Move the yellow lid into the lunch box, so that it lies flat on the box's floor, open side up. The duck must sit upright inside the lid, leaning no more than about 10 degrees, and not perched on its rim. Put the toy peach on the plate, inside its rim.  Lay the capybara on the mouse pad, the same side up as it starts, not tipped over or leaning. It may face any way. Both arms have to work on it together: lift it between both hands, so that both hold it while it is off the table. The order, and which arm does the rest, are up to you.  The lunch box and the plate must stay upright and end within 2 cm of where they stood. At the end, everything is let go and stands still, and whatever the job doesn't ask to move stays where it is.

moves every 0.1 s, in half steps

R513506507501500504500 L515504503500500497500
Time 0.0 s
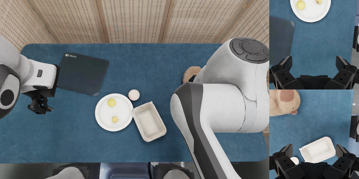C570 R555644288501600497497497400085e552557172 L429641294501600498499498400085e426556177

R528512516502500509500 L532506508
R563530540502500519500 L573516520500496490500
R596546560500500530500 L613526529501494484500
R628566581499500538500 L650538541500492480500
R646578595497502545500 L669550546499492478500
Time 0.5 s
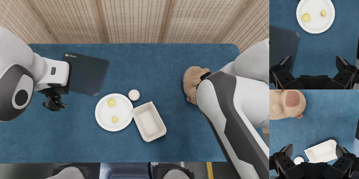C570 R568648294486599501498501400085e556554181 L443642298508600502500502400085e426555180

R656582607497502548500 L677558550495492476500
R659586615497500545500 L680558553495490476500
R661586618496500544500 L680554556493490475500
R658588620496498541500 L681552558495490476500
R647590612494496538500 L682550559495490476500
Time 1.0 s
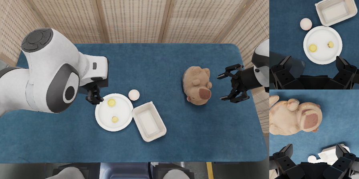C570 R593659309458591504495503400085e563549214 L472649305521598504504504400085e426551193

R639596605496496534500 L684552558493490475500
R617602589495494524500 L684552558493490475500
R596604572495494516500 L684554558493490475500
R566584553496494511500 L685554560493490475500
R539560541499496508500 L686554559493490475500
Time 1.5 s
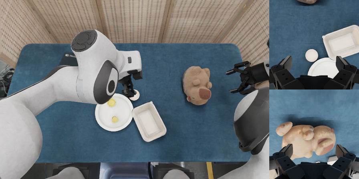C570 R616677323446584501496499400085e572564251 L506656315536593507509504400085e434549216

R518530527500498507500 L686554559496490475500
R506508518502498506500 L688554560496490475500
R499498511504498505500 L688556560495488474500
R497496510505500506500 L689556559495488474500
R496498505505500506500 L675566557495490476500
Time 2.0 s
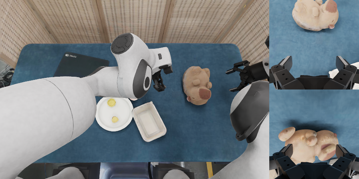C570 R618680326446584501497499400085e573568256 L538663324548587510514503401085e446555237

R496500505503500508500 L664574553494490479500
L635584545495492484500
L613590539495494486500
R502504503 L583578529495494491500
R501506502 L561562524495494494500
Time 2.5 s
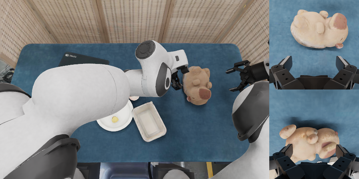C570 R617679326443582502496500400085e574568256 L558676330553584510516502401085e457566252

R501506502 L542538515496496495500
R501504502 L529520511496496495500
L519510508
L514508505
L512510503
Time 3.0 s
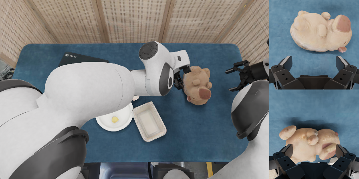C570 R617680326443582501497500400085e574569257 L560679331554583510516501401085e459569255

L511512501
L511512501
L511510501
L510506500
L507502500
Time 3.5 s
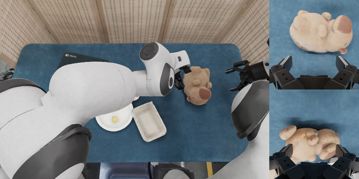C570 R617680326443582501497500400085e574569257 L561680331555583510518500402085e460570256

hold
hold
L497496500
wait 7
R496508498 L499508498
R494518499 L500518500
R489546499500502497500 L505542504500504500500
R486574498500504497500 L508568507
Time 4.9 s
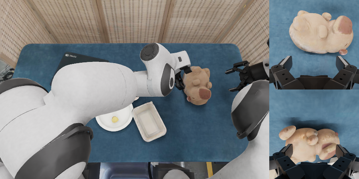C570 R617681326443582502496500400085e575569257 L562682331555583510518499402085e461572257

R483604501500506497500 L513592510501508502500
R480622500500506497500 L519608515502510499500
R478620501 L529604518502510499500
R478612501 L537598519500508497500
R475586504 L543576517503506498500
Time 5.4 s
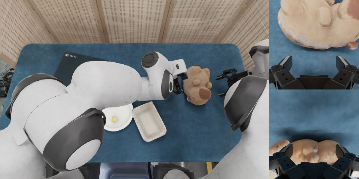C570 R612699326443582503493499400085e575574262 L564699331554584507515498401085e464581265

R471566505 L549558515503504498500
R466540506 L551536511504504499500
R464526505 L555522509504506499500
R462516504 L552512508506504501500
R462510504 L546510510
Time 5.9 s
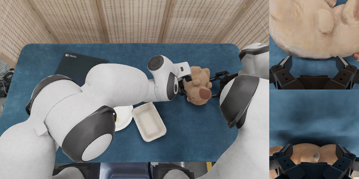C570 R607706326442582503493499400085e574576265 L572703331556582507514498401085e469587267

R466506501 L536512510
R472502499 L527514509
R479498499 L519514508
R482498499 L513514507
R482498499 L513514507
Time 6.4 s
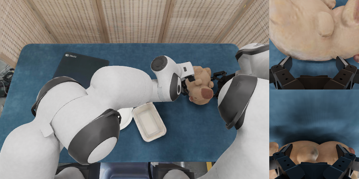C570 R605706327443582503493499400085e573575264 L575703332556582508515499401085e471589266

R482498499 L512514506
R482492499 L512506506
R483486498 L511498504
R482466499 L508474501
R480446500 L506452501
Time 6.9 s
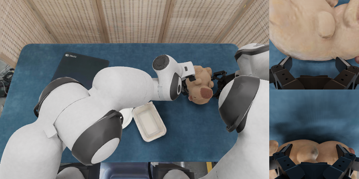C570 R605705327445584505493501400085e572574263 L575704333555583508513501401085e472589266

R470424500498502504500 L494426499
R460408498 L485404497
R429412496492500503500 L454402495
R401422496492498503500 L424408493497504500500
R364448496491498505500 L385434492
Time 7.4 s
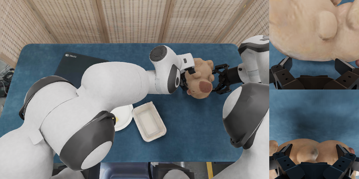C570 R600693330446583509489504401085e569566256 L572694337555583509514501401085e469584264

R344472497490496503500 L360454492497506500500
R333490500491496502500 L344468491497508500500
R330498502493498500500 L341474491498508497500
R334500507 L345474488498508497500
R339496510 L348474486499508496500
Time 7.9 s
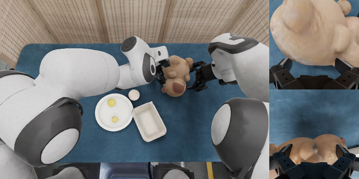C570 R568690333445583506490500401085e559560249 L541691344554584507513500401085e452574265

R345494515498504501500 L350474482499508496500
R347490521 L352476478500508497500
R349490523 L353476479499508498500
R350490525500504503500 L351478481499508498500
R352490528 L351478481500508497500
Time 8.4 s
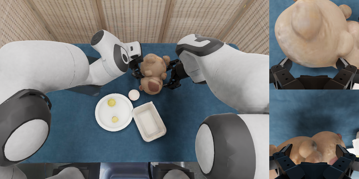C570 R539690336445583507488500401085e552559247 L513690349554584505510500400085e439569263

R352492528500504500500 L350480482500508497500
R354492529500504500500 L351480483500508497500
R353494532 L349480485500506497500
R353494535500506500500 L351482486500506497500
R352496541 L350482489500506497500
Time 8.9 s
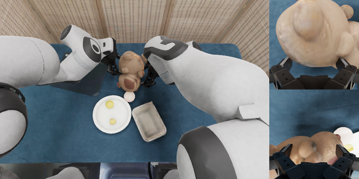C570 R513689338445583508486500401085e545559246 L487690353555584504507500400085e430566261

R351500546 L350482489500506497500
R351506552498506501500 L350482489502508499500
R350512555498506501500 L351482493502508499500
R351516559500506500500 L354482497502508499500
R351518562500506500500 L353482499502510499500
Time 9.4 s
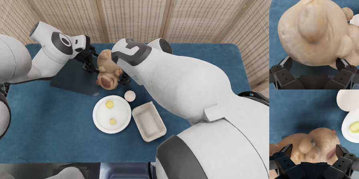C570 R485687340445583509484500401085e537561248 L458690356555583503506500400085e422565261

R348518564501506502500 L354484504500510500500
R348518564501506502500 L355488505500510497500
R346518565 L359494510500510497500
R350522565500506500500 L363504512500510497500
R355528564 L369512513499508496500
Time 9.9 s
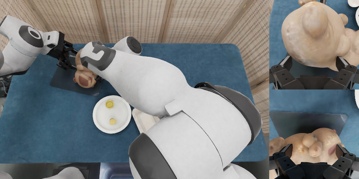C570 R454687344444582510481499402085e526568253 L426687360554584502504500400085e413568262

R375538561 L389522513499508496500
R393546557 L407528511501508494500
R425548553 L439528506501508494500
R451546551 L461524502501508494500
R475536547 L482514496500506497500
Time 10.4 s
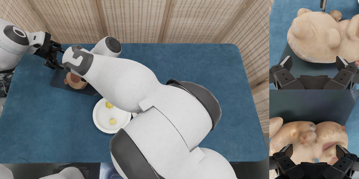C570 R437691347444582510480498402085e517576257 L411692362555584501503499400085e406574266

R490530543 L493504490500506497500
R498528540 L497496487500506497500
R498526537 L497492487500506497500
R498526537 L497492487500506497500
R498526537 L499494486500506497500
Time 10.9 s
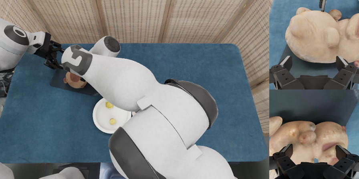C570 R436691348444582510480499402085e517577258 L411693363555583500502499400085e406575267

R500524536 L497494487
R500522530 L496496488
R503518523 L497496492
R504512515 L501496494
R506510511 L504496495
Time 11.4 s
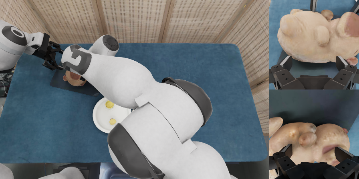C570 R435693351445583511480500402085e516580260 L410693362556583499500499400085e405575267

R506510508 L505496496
R506508508 L506496498
R506508508 L505496496
R506508508 L503496498
R506508508 L500496497
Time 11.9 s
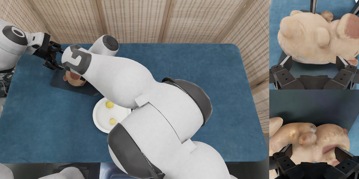C570 R435693351445583511480500402085e516580260 L410693362556583499500499400085e405575267

R506508508 L499498496
R506508508 L499498496
R506508508 L499500496
R506508508
R506508508
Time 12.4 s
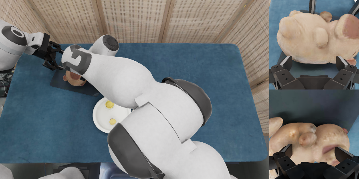C570 R435693351445583511480500402085e516580260 L410693361556583499500499400085e405574266

R506508508
R506508508
R506508508
R510508507 L495502504
R518506507 L492504503
R535508503 L482510506501504502500
R550510499 L475516510501506502500
R561520494 L468528514502510499500
R563528487 L465540520502512499500
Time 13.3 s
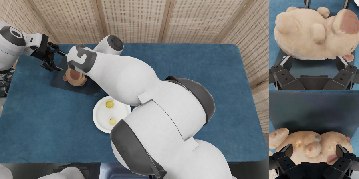C570 R440696353446583512478500402085e517580261 L408693360555584499498499400085e405574266

R547534482 L470556523500512497500
R528538481 L478570524499512496500
R501534482500498507500 L494574522499510496500
R482532486500498507500 L509570518499508496500
R465518491502498506500 L522556516500506497500
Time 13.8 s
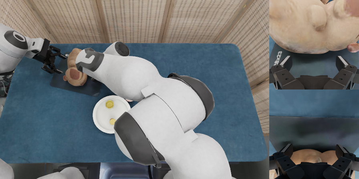C570 R447707352448585511479499402085e518583265 L405702360556583495493499400085e402580270

R453504501502498506500 L532542516
R446490506503498508500 L538526516
R446482509503500508500 L538518514
R454480505502500506500 L532516508
R461480502 L526516505
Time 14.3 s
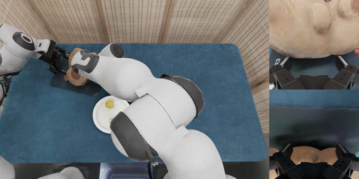C570 R441709353447584511480500402085e516587266 L410705361555583495491500400085e403581272

R473482501 L521512504
R482482499 L516510505
R484480499 L515510503
R484480499 L515508503
R484474499 L515504503
R484470499 L515498503
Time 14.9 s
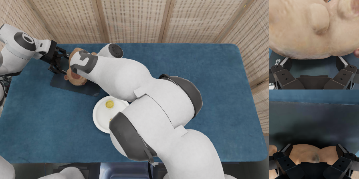C570 R439709353446584511480500402085e515588266 L411706361555584495491500400085e403581272

R486456498 L514482502
R488442497 L514468502
R485430497 L510454500
R482422493 L508446497
R484428489 L508452491496500495500
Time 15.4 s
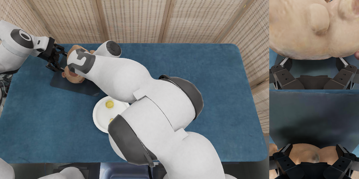C570 R438703354446583513478501402085e515586265 L410700363554584498492502400085e404579270

R486438485 L507464487494500495500
R489454483 L512480483494500495500
R494466482 L515492483492500493500
R497472482 L517498482492502493500
R499474483 L519500483492502493500
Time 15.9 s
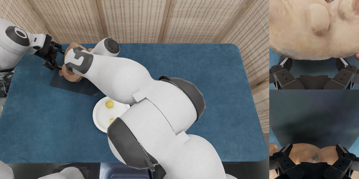C570 R436700354446583513478501402085e515584263 L408697363554584498492503400085e404577269

R499474483 L519500483492502493500
R499474486 L519500485494502495500
R499478488 L516500488495502496500
R498484494 L514500492
R496492498 L514500495
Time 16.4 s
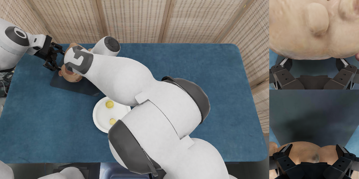C570 R437697352446583511479500402085e516582262 L409697362555583496492500400085e404577269

R494498499 L512500499
R494502502 L510500500
R493502500 L510500500
R493502500 L510500500
R493502500 L510500500
R493502500 L510500500
R494502502 L510500500
R494502502 L510500500
R493502500 L510500500
R493502500 L510500500
R493502500 L510500500
R491512502503498500500 L509504498503500498500
R491520502507498500500 L507508500505500496500
R490542503513500497500 L506520501512500496500
R486560505520500497500 L505530504518500494500
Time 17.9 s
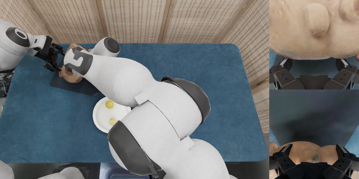C570 R437697352447584513479502402085e515582262 L410698361555583496491501400085e404577269

R485572507520500497500 L504538505521500494500
R483580508517498499500 L504540505520500493500
R487570510511498501500 L506532508515500493500
R488556514507500502500 L510526513511500494500
R489536519506500505500 L509516518509500495500
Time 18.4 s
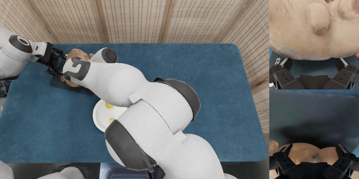C570 R437706350449584518480509402085e513585263 L409703359556583500491506401085e403578269

R489524521506500505500 L510510523509498495500
R493518520505500506500 L501508524509498495500
R499516518505500506500 L495508524509498495500
R513516513505502506500 L480506526509500495500
R529516511505502506500 L464506528509500495500
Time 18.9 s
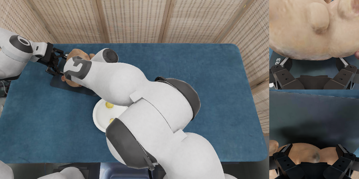C570 R437707350448584518481509402085e514585264 L409704359556583500491507401085e403578269

R548502506504502505500 L444490533509500495500
R566490500 L428476538509498495500
R577472481504492499494 L421442535509498498500
R581456458506480495494 L419414529508498504500
R579462422510454487491 L435380510506498508500
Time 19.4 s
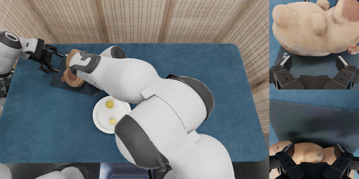C570 R445701351448583519486513402079e519580263 L402695360559580502492508401085e401576266

R577472393513432480500 L450352491505498514500
R577490370516412472493 L466342466504498522500
R578506359518402468500 L476346443502496529500
R580514358520396467492 L487384401500492543500
R581516359523394467495 L494422371497490555500
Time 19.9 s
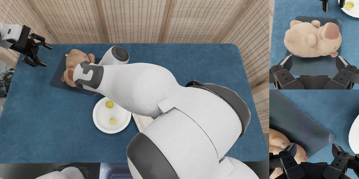C570 R454697330457590502543522412069e526568253 L401670353550587501491506401085e409562251

R578516362523392467492 L500460343498488567500
R576512363523392467500 L507484328499486574500
R574510363523390467492 L509498334501488570500
R572508364521390469495 L507502348504488565500
R573506365521390469492 L498502393507492548500
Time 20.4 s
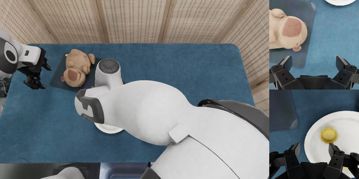C570 R464699306480598493592517464058e529560242 L405669322512599495497496400085e425550225

R573506368521392469500 L493502435508494534500
R569510379519402473500 L485496477511498521500
R563514388517412477500 L479494506511500514500
R551518418512436486500 L479490521510500510500
R541520445508456491500 L480488526509500508500
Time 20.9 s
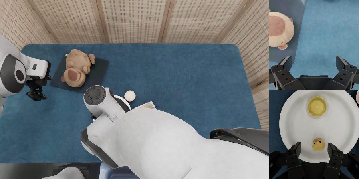C570 R473700285499600498598501518054e531555231 L406670313504600496498496400085e429549215

R530518474505474496500 L479488529509500508500
R521514494503484500500 L479488529509500508500
R514512502501490502500 L483490523508500507500
R511510504501492502500 L488492517
R510510503501492502500 L493494510
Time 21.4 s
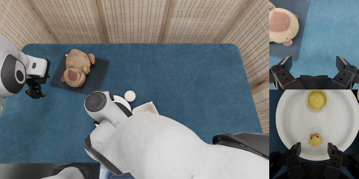C570 R475700282501600499597499524054e532554229 L404669316500600500498500400085e429549215

R510510503501492502500 L496496505
R508508501 L498498504
R507508500
R503506500
hold
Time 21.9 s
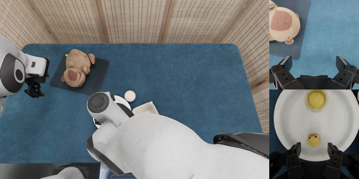C570 R476701282500600500596500527054e532554230 L404668317500600501498501400085e430549215

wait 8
R498506501
R497512502
R495522504
R494532505
R494540505
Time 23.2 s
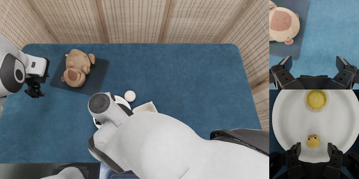C570 R476703283500600500596500528054e531555231 L404668316500600500498500400085e430549215

R494542505
R494536505
R494526505
R492514506
R492506506
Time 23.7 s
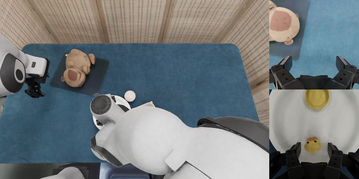C570 R476709283500600500596500529054e528557235 L404669316500600500498500400085e429549215

R492502503
R492500503
R494500502500506500460
R494498502500504500460
R496498501500504500460
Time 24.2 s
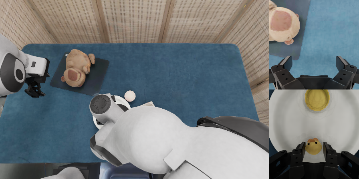C570 R475709283500600500596500528030e528557236 L404669317500600500498500400085e429549215

R497498500500502500464
R499498498499500498477
R499496498499500498476
R499490498499500498476
R500482497
R500464503
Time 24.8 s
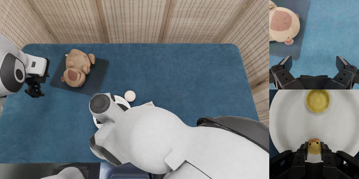C570 R475708284499600500596500527024e528557236 L404669317500600500498500400085e429549215

R499446506
R496434528499498498490
R494428548499494498490
R489442577497490500490
R484460598497488500490
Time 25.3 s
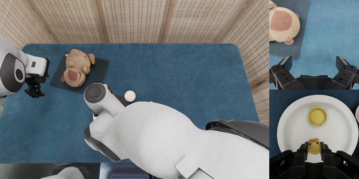C570 R472700293500600502596499529024e530557235 L404669317500600500498500400085e429549215

R485488595497488500490
R482514585494490499490
R486530554493492498490
R488536530493492498490
R491524512493494498490
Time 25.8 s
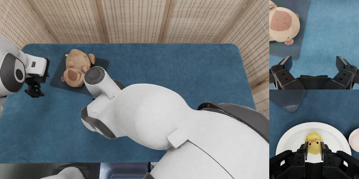C570 R470702307500600501595500531024e528560242 L404669317500600500498500400085e429549215

R494510502496494498490
R497498500497494500490
R500492497497494500490
R500490497497494500490
R502490496
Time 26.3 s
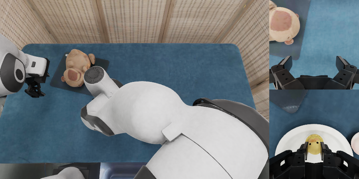C570 R470703307500600501594500533024e527562244 L404669317500600500498500400085e429549215

R502492496
R501492494
R501492494
R500494493
R500494493
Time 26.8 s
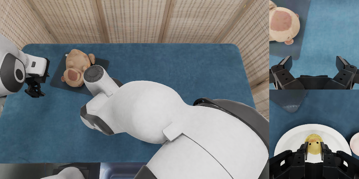C570 R470703307501600500594499535023e527562244 L404669317500600500498500400085e429549215

R498494494
R499496496
R501496494
R502498496
R502500496
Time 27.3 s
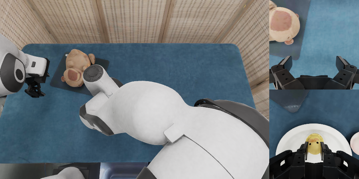C570 R470702307500600500594500534023e527561243 L404669317500600500498500400085e429549215

R502502496
R502502496
R502502496
hold
hold
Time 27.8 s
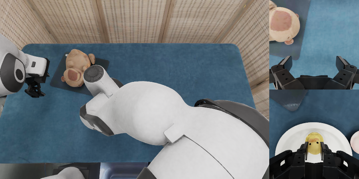C570 R470702307500600499594500534023e527561243 L404669317500600500498500400085e429549215

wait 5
R498504501
R498508501
R497516502
R497524502
R497526502
R495528504
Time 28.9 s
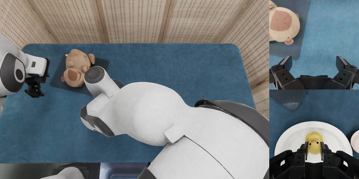C570 R470703306500600499594500534023e527561243 L404669317500600500498500400085e429549215

R495526506
R493522508
R493520508
R493518508
R493516508
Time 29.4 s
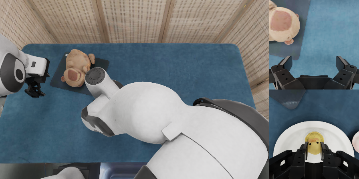C570 R470705306500600499594501534023e527562244 L404669317500600500498500400085e429549215

R495512509
R495510509
R496508508
R498508507
R501510504
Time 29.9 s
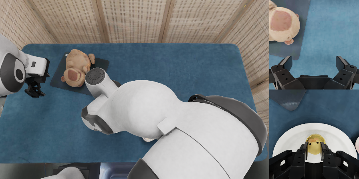C570 R469707306499600499594501534023e525563246 L404669317500600500498500400085e429549215

R501506504
R502502503
R502498503503500498540
R502496503503500498540
R502496503503500498540
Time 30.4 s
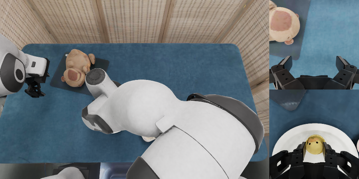C570 R469708306499600499594501534040e525564247 L404669317500600500498500400085e429549215

R502496503503500498530
R502496503503500498518
R502496503502500499507
R503500500
R502504499
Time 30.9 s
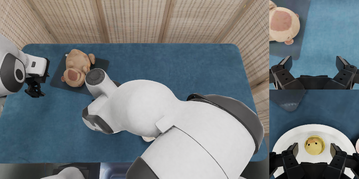C570 R469708307500600500594500534064e525564247 L404669317500600500498500400085e429549215

R503516498
R503526498
R503530498
R505530496
R503520498
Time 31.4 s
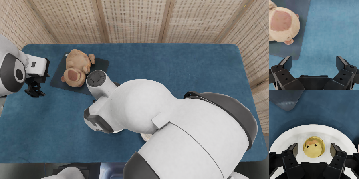C570 R470711307500600500594500534064e524565248 L404669317500600500498500400085e429549215

R502512499
R500504500500502500494
R500502500500502500494
R500500500500500500495
hold
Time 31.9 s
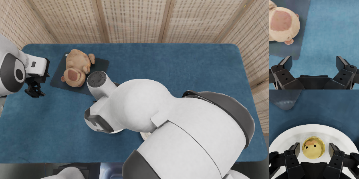C570 R470712307500600500594500534058e524566249 L404669317500600500498500400085e429549215

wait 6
R500500500500500500491
R500500500500500500491
R500498500500500500481
R500498500500500500489
R500496500500500500460
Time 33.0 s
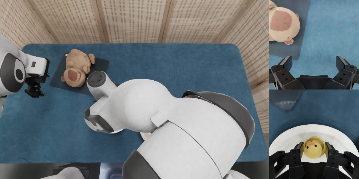C570 R470712307500600500594500534043e524566249 L404669317500600500498500400085e429549215

R500496500500500500460
R500490500500500500460
R500484500500500500460
R502466499
R503448498
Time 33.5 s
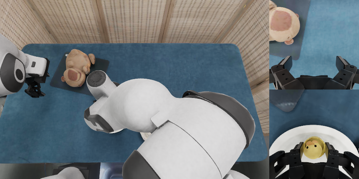C570 R469711307499600501594500534043e524565248 L404669317500600500498500400085e429549215

R516416488499508498490
R530390480498514497490
R562384460496536498490
R593388441496556498490
R629418418496584501490
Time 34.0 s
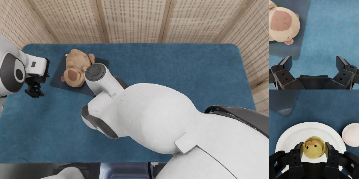C570 R475696307501600502599498516043e531558238 L404669317500600500498500400085e429549215

R654448405496602501490
R666470398494614502490
R668484396494620502490
R660490400497618502490
R654492405500616503490
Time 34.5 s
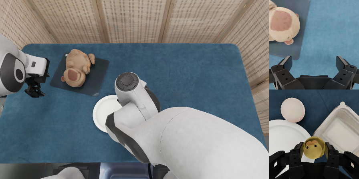C570 R504693293504600498585495448043e544550222 L404669317500600500498500400085e429549215

R633504413501598504490
R615516424502580506490
R580522441502552506490
R554524456501530504490
R528516471501516504490
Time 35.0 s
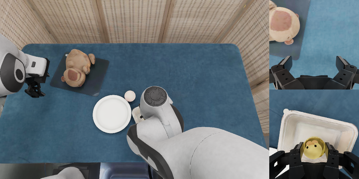C570 R521697283503600497559496419043e550549214 L404669317500600500498500400085e429549215

R513506480501510504490
R507500487500508503490
R506498488498506504490
R506498488498506504490
R506498488498506504490
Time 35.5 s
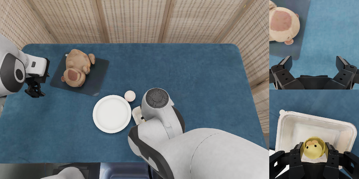C570 R522697283502600497557497418043e550549214 L404669317500600500498500400085e429549215

R506498488
R505498491
R505496494
R503494498
R500496500
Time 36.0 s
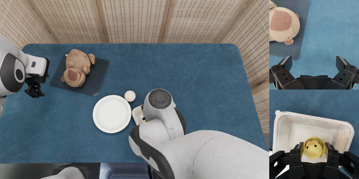C570 R523697281501600497555497417043e550549213 L404669317500600500498500400085e429549215

hold
hold
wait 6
R500508500
R498516501
R498536501502500499490
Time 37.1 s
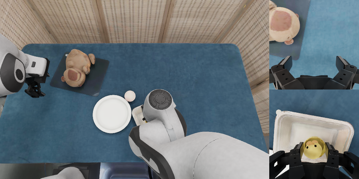C570 R523697281501600497556497417043e550549213 L404669317500600500498500400085e429549215

R498554504
R496570505503500500490
R496580505
R496576505
R496568505
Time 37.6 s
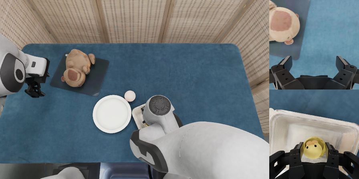C570 R523705281500600500556500417043e546550222 L404669317500600500498500400085e429549215

R496552508
R494538512500500500490
R494524515
R494516515
R493512513
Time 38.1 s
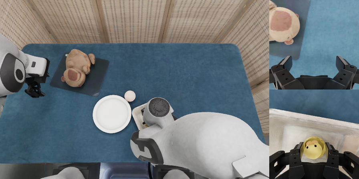C570 R523711280500600499556499417043e544552229 L404669317500600500498500400085e429549215

R493510513
R494510512502500499516
R495510509500500500516
R496510505500500500516
R498508504499500498509
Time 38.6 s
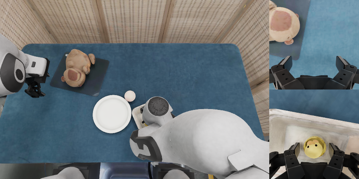C570 R522712282500600500556500417058e543553231 L404669317500600500498500400085e429549215

R498498501
R500488500
R502462499
R503440498499500498500
R496410508496500498508
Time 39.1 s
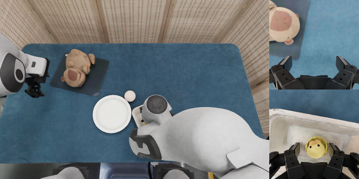C570 R522711283500600498556498417058e543552231 L404669317500600500498500400085e429549215

R488382517496500498508
R465382550500498500515
R445394575503498500508
R421428604504496502515
R404462622501496502508
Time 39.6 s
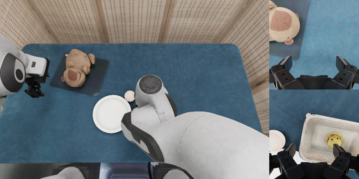C570 R515695295500600500557500418075e547550220 L404669317500600500498500400085e429549215

R403494623497496500507
R407518619494496499500
R430530589493498498500
R449530562495498496500
R470516530495500496500
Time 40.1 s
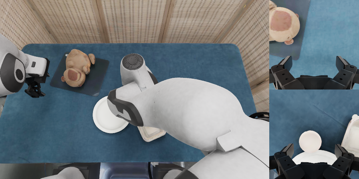C570 R501696316499600501559502419082e539556238 L404669317500600500498500400085e429549215

R483498508
R492484496
R495476491
R497476490
R497476487
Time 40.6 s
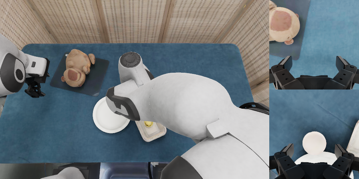C570 R499699318499600500559500419082e538558242 L404669317500600500498500400085e429549215

R499476488
R501478492
R504484495
R506492495
R506500495
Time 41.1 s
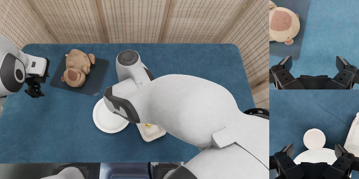C570 R498695318500600499559500419082e538556239 L404669317500600500498500400085e429549215

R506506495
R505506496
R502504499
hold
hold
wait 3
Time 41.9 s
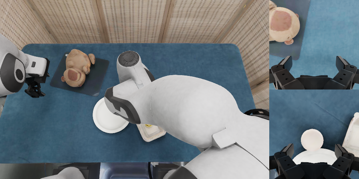C570 R499696317500600499559499419082e538556239 L404669317500600500498500400085e429549215

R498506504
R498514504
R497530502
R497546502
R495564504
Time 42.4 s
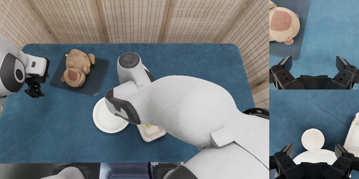C570 R499697317500600500559500419082e538557240 L404669317500600500498500400085e429549215

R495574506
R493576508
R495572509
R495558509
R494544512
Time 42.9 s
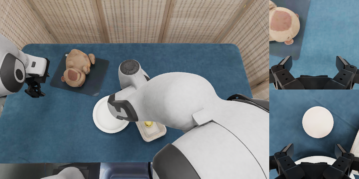C570 R499707316500600500559500419082e535560246 L404669317500600500498500400085e429549215

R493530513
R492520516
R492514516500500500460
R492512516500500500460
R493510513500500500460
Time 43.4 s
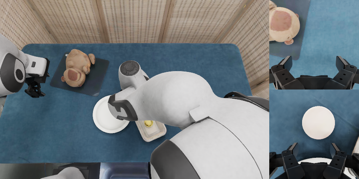C570 R499709316500600500559500420057e535561248 L404669317500600500498500400085e429549215

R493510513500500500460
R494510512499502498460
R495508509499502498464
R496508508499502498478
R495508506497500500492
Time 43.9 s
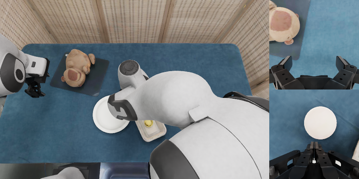C570 R499708317500600501559500419001e535561248 L404669317500600500498500400085e429549215

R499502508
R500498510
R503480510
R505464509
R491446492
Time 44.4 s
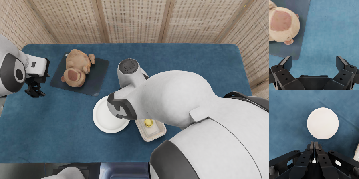C570 R498707318500600501559501419001e535561247 L404669317500600500498500400085e429549215

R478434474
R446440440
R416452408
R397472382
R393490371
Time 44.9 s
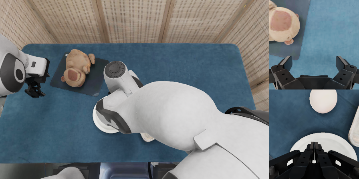C570 R485699308500600501559501420001e534557239 L404669317500600500498500400085e429549215

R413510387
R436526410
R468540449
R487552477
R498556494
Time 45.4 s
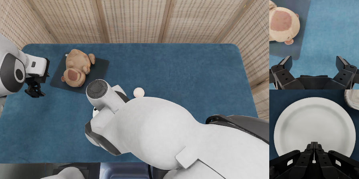C570 R474703294500600500560500420001e530557237 L404669317500600500498500400085e429549215

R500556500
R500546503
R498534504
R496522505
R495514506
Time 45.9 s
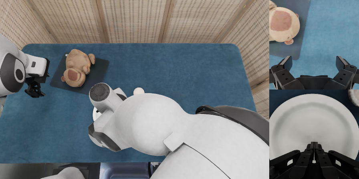C570 R475709293500600500560499420001e528560240 L404669317500600500498500400085e429549215

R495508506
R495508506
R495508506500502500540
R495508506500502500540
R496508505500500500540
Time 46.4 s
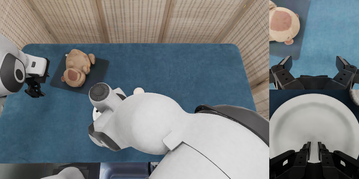C570 R474709294500600500559500419022e527560241 L404669317500600500498500400085e429549215

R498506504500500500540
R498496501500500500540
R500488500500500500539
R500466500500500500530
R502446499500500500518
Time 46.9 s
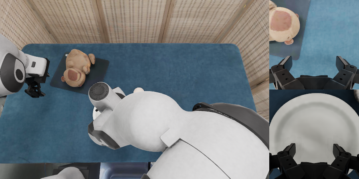C570 R473709295500600500559500419078e527560241 L404669317500600500498500400085e429549215

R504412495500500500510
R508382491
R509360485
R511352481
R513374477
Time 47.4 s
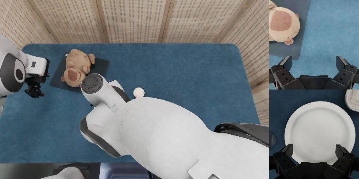C570 R472694297501600502558501419085e532555233 L404669317500600500498500400085e429549215

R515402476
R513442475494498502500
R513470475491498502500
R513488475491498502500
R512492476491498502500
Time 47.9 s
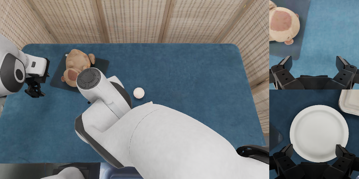C570 R473683297501600503558502419085e537552225 L404669317500600500498500400085e429549215

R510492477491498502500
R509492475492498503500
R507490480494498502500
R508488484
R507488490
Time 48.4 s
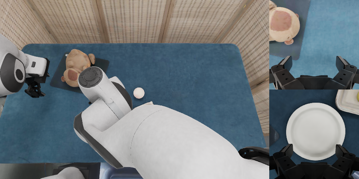C570 R473683295500600499559499419085e538552225 L404669317500600500498500400085e429549215

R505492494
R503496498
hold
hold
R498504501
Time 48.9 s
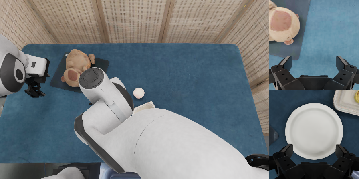C570 R474682294500600499559499419085e539551223 L404669317500600500498500400085e429549215

R497504502
R497504502
R497504502
R497504502
R497504502
R497504502
R509506511
R520508520
R553516543
R580524562
R608532581500502500500
R621538591
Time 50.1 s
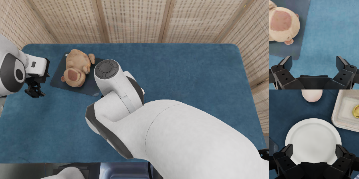C570 R487684302500600499559499419085e540551225 L404669317500600500498500400085e429549215

R623542595
R620544594503502500500
R602550583
R583554575
R551548557
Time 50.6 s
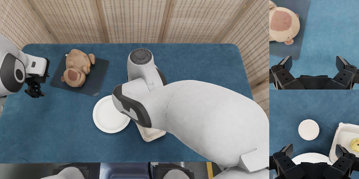C570 R509691316500600499557499418085e542553233 L404669317500600500498500400085e429549215

R529544544
R509530531
R498516524
R495508519
R496502518
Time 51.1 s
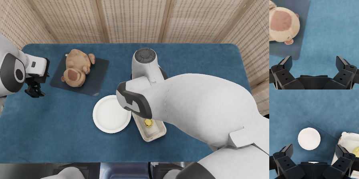C570 R512695319500600498557499418085e542555238 L404669317500600500498500400085e429549215

R497502515
R497502515
R497504512
R500506510
R499506506
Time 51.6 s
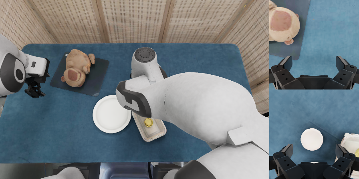C570 R511695321499600499557500418085e542556239 L404669317500600500498500400085e429549215

R502504503
hold
hold
hold
hold
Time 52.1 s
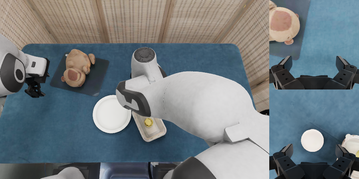C570 R511696321500600500558500418085e541556240 L404669317500600500498500400085e429549215

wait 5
R499504498
R497510500
R497526502
R495542504
R495560504
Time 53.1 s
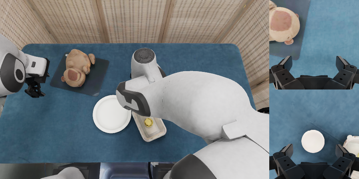C570 R511698322500600500558500419085e541557241 L404669317500600500498500400085e429549215

R495570504
R495570504
R494564505
R495548506
R495536506
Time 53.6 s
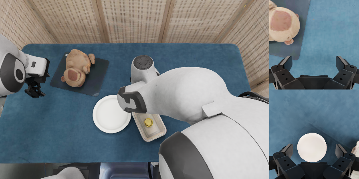C570 R511708321500600500559500419085e538561248 L404669317500600500498500400085e429549215

R496522508
R498512507
R496506505500504500460
R496502505500504500460
R498502504500504500460
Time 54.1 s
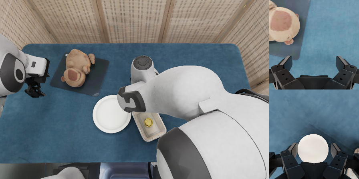C570 R511710322500600500558500419060e538562250 L404669317500600500498500400085e429549215

R497502502500504500460
R498500501500502500460
R498500501500502500460
R498500501500502500460
R498498501500502500460
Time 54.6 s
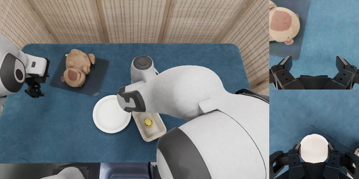C570 R511710322500600500558500419047e538562250 L404669317500600500498500400085e429549215

R497490500
R499482498
R496464495
R493444490
R492438486
R491438482
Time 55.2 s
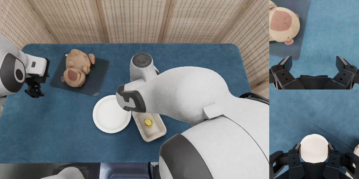C570 R509705323500600501558501418047e538560247 L404669317500600500498500400085e429549215

R495454481
R499472478
R501486479
R503494478
R503494478
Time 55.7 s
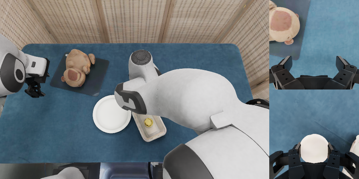C570 R509701323500600502558502418047e539558244 L404669317500600500498500400085e429549215

R503494480
R502492483
R500492487
R501492492
R502494496
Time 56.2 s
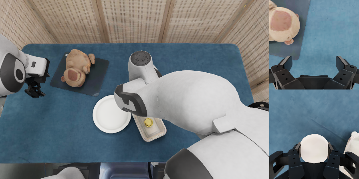C570 R509700321500600500558500418047e539558243 L404669317500600500498500400085e429549215

hold
hold
R502504503
R501504504
R500504503
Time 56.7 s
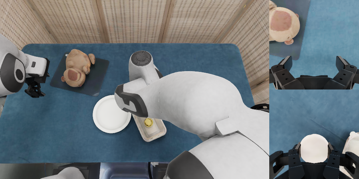C570 R509700320500600500557500418047e540557242 L404669317500600500498500400085e429549215

R500504503
R498504504
R498504504
R498504504
R487502493
R475498484
R439496456
R409494431
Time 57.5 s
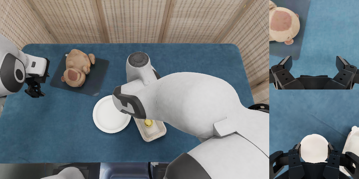C570 R505700318500600500557500418047e539557241 L404669317500600500498500400085e429549215

R377494403
R359490386
R368498387
R381504397
R420524428
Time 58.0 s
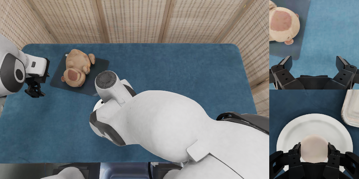C570 R481701300500600498558498418047e533557237 L404669317500600500498500400085e429549215

R449540456
R478550484
R493558500
R496550508
R497540510
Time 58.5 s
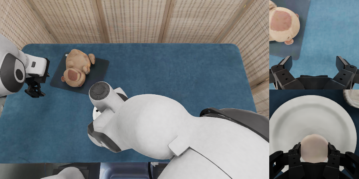C570 R475707293501600498558498418047e529559239 L404669317500600500498500400085e429549215

R496524511
R493514513
R491508512
R491506512
R491506512503500500532
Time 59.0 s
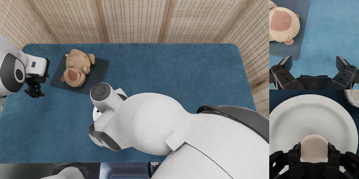C570 R475709293500600498558498418047e528560241 L404669317500600500498500400085e429549215

R491506512503500500532
R493506510503500500532
R493506508503500500523
R495500504500500500511
R498492501
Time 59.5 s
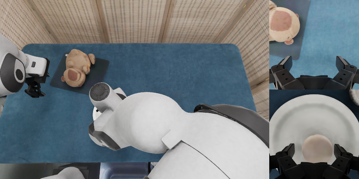C570 R474709294500600500558500418078e527560241 L404669317500600500498500400085e429549215

R500470500
R502450499
R505416496499500498506
R507386492499500498506
R509362488497500500506
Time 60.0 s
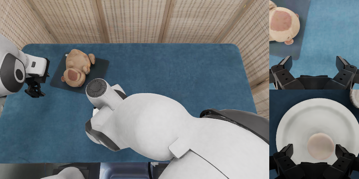C570 R473704296501600501558500418084e529558239 L404669317500600500498500400085e429549215

R509352483
R513374477
R515402476
R515440476494498502500
R513470475494498502500
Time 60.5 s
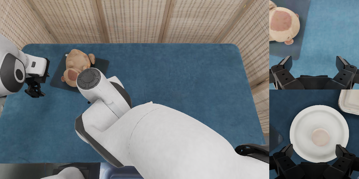C570 R473684297501600503557502418085e537552226 L404669317500600500498500400085e429549215

R513488475492498503500
R513494475491498502500
R513492475491498502500
R513492477492498503500
R513490480494498502500
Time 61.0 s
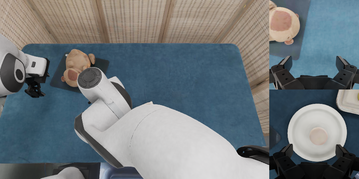C570 R473684296501600501557500418085e537552225 L404669317500600500498500400085e429549215

R512490486
R507488490
R502492493
R500496497
hold
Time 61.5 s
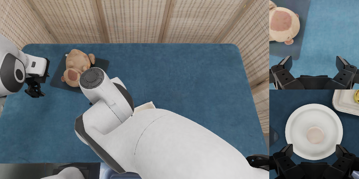C570 R475682294500600500558500418085e539551223 L404669317500600500498500400085e429549215

hold
R497504502
R498504504
R498504504
R498504504
R498504504
R498504504
R497504502
R497504502
R497504502
R497504502
R498502504
R498502504
R496500505
R496500505
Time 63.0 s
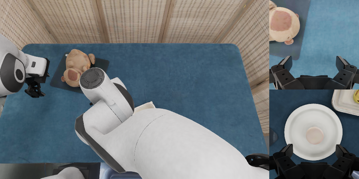C570 R475682294501600499558499418085e539551223 L404669317500600500498500400085e429549215

R495498504
hold
hold
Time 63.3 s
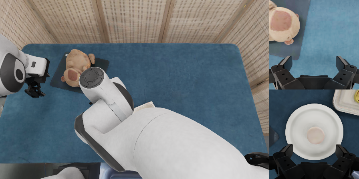C570 R474682294500600499558499418085e538551223 L404669317500600500498500400085e429549215

done
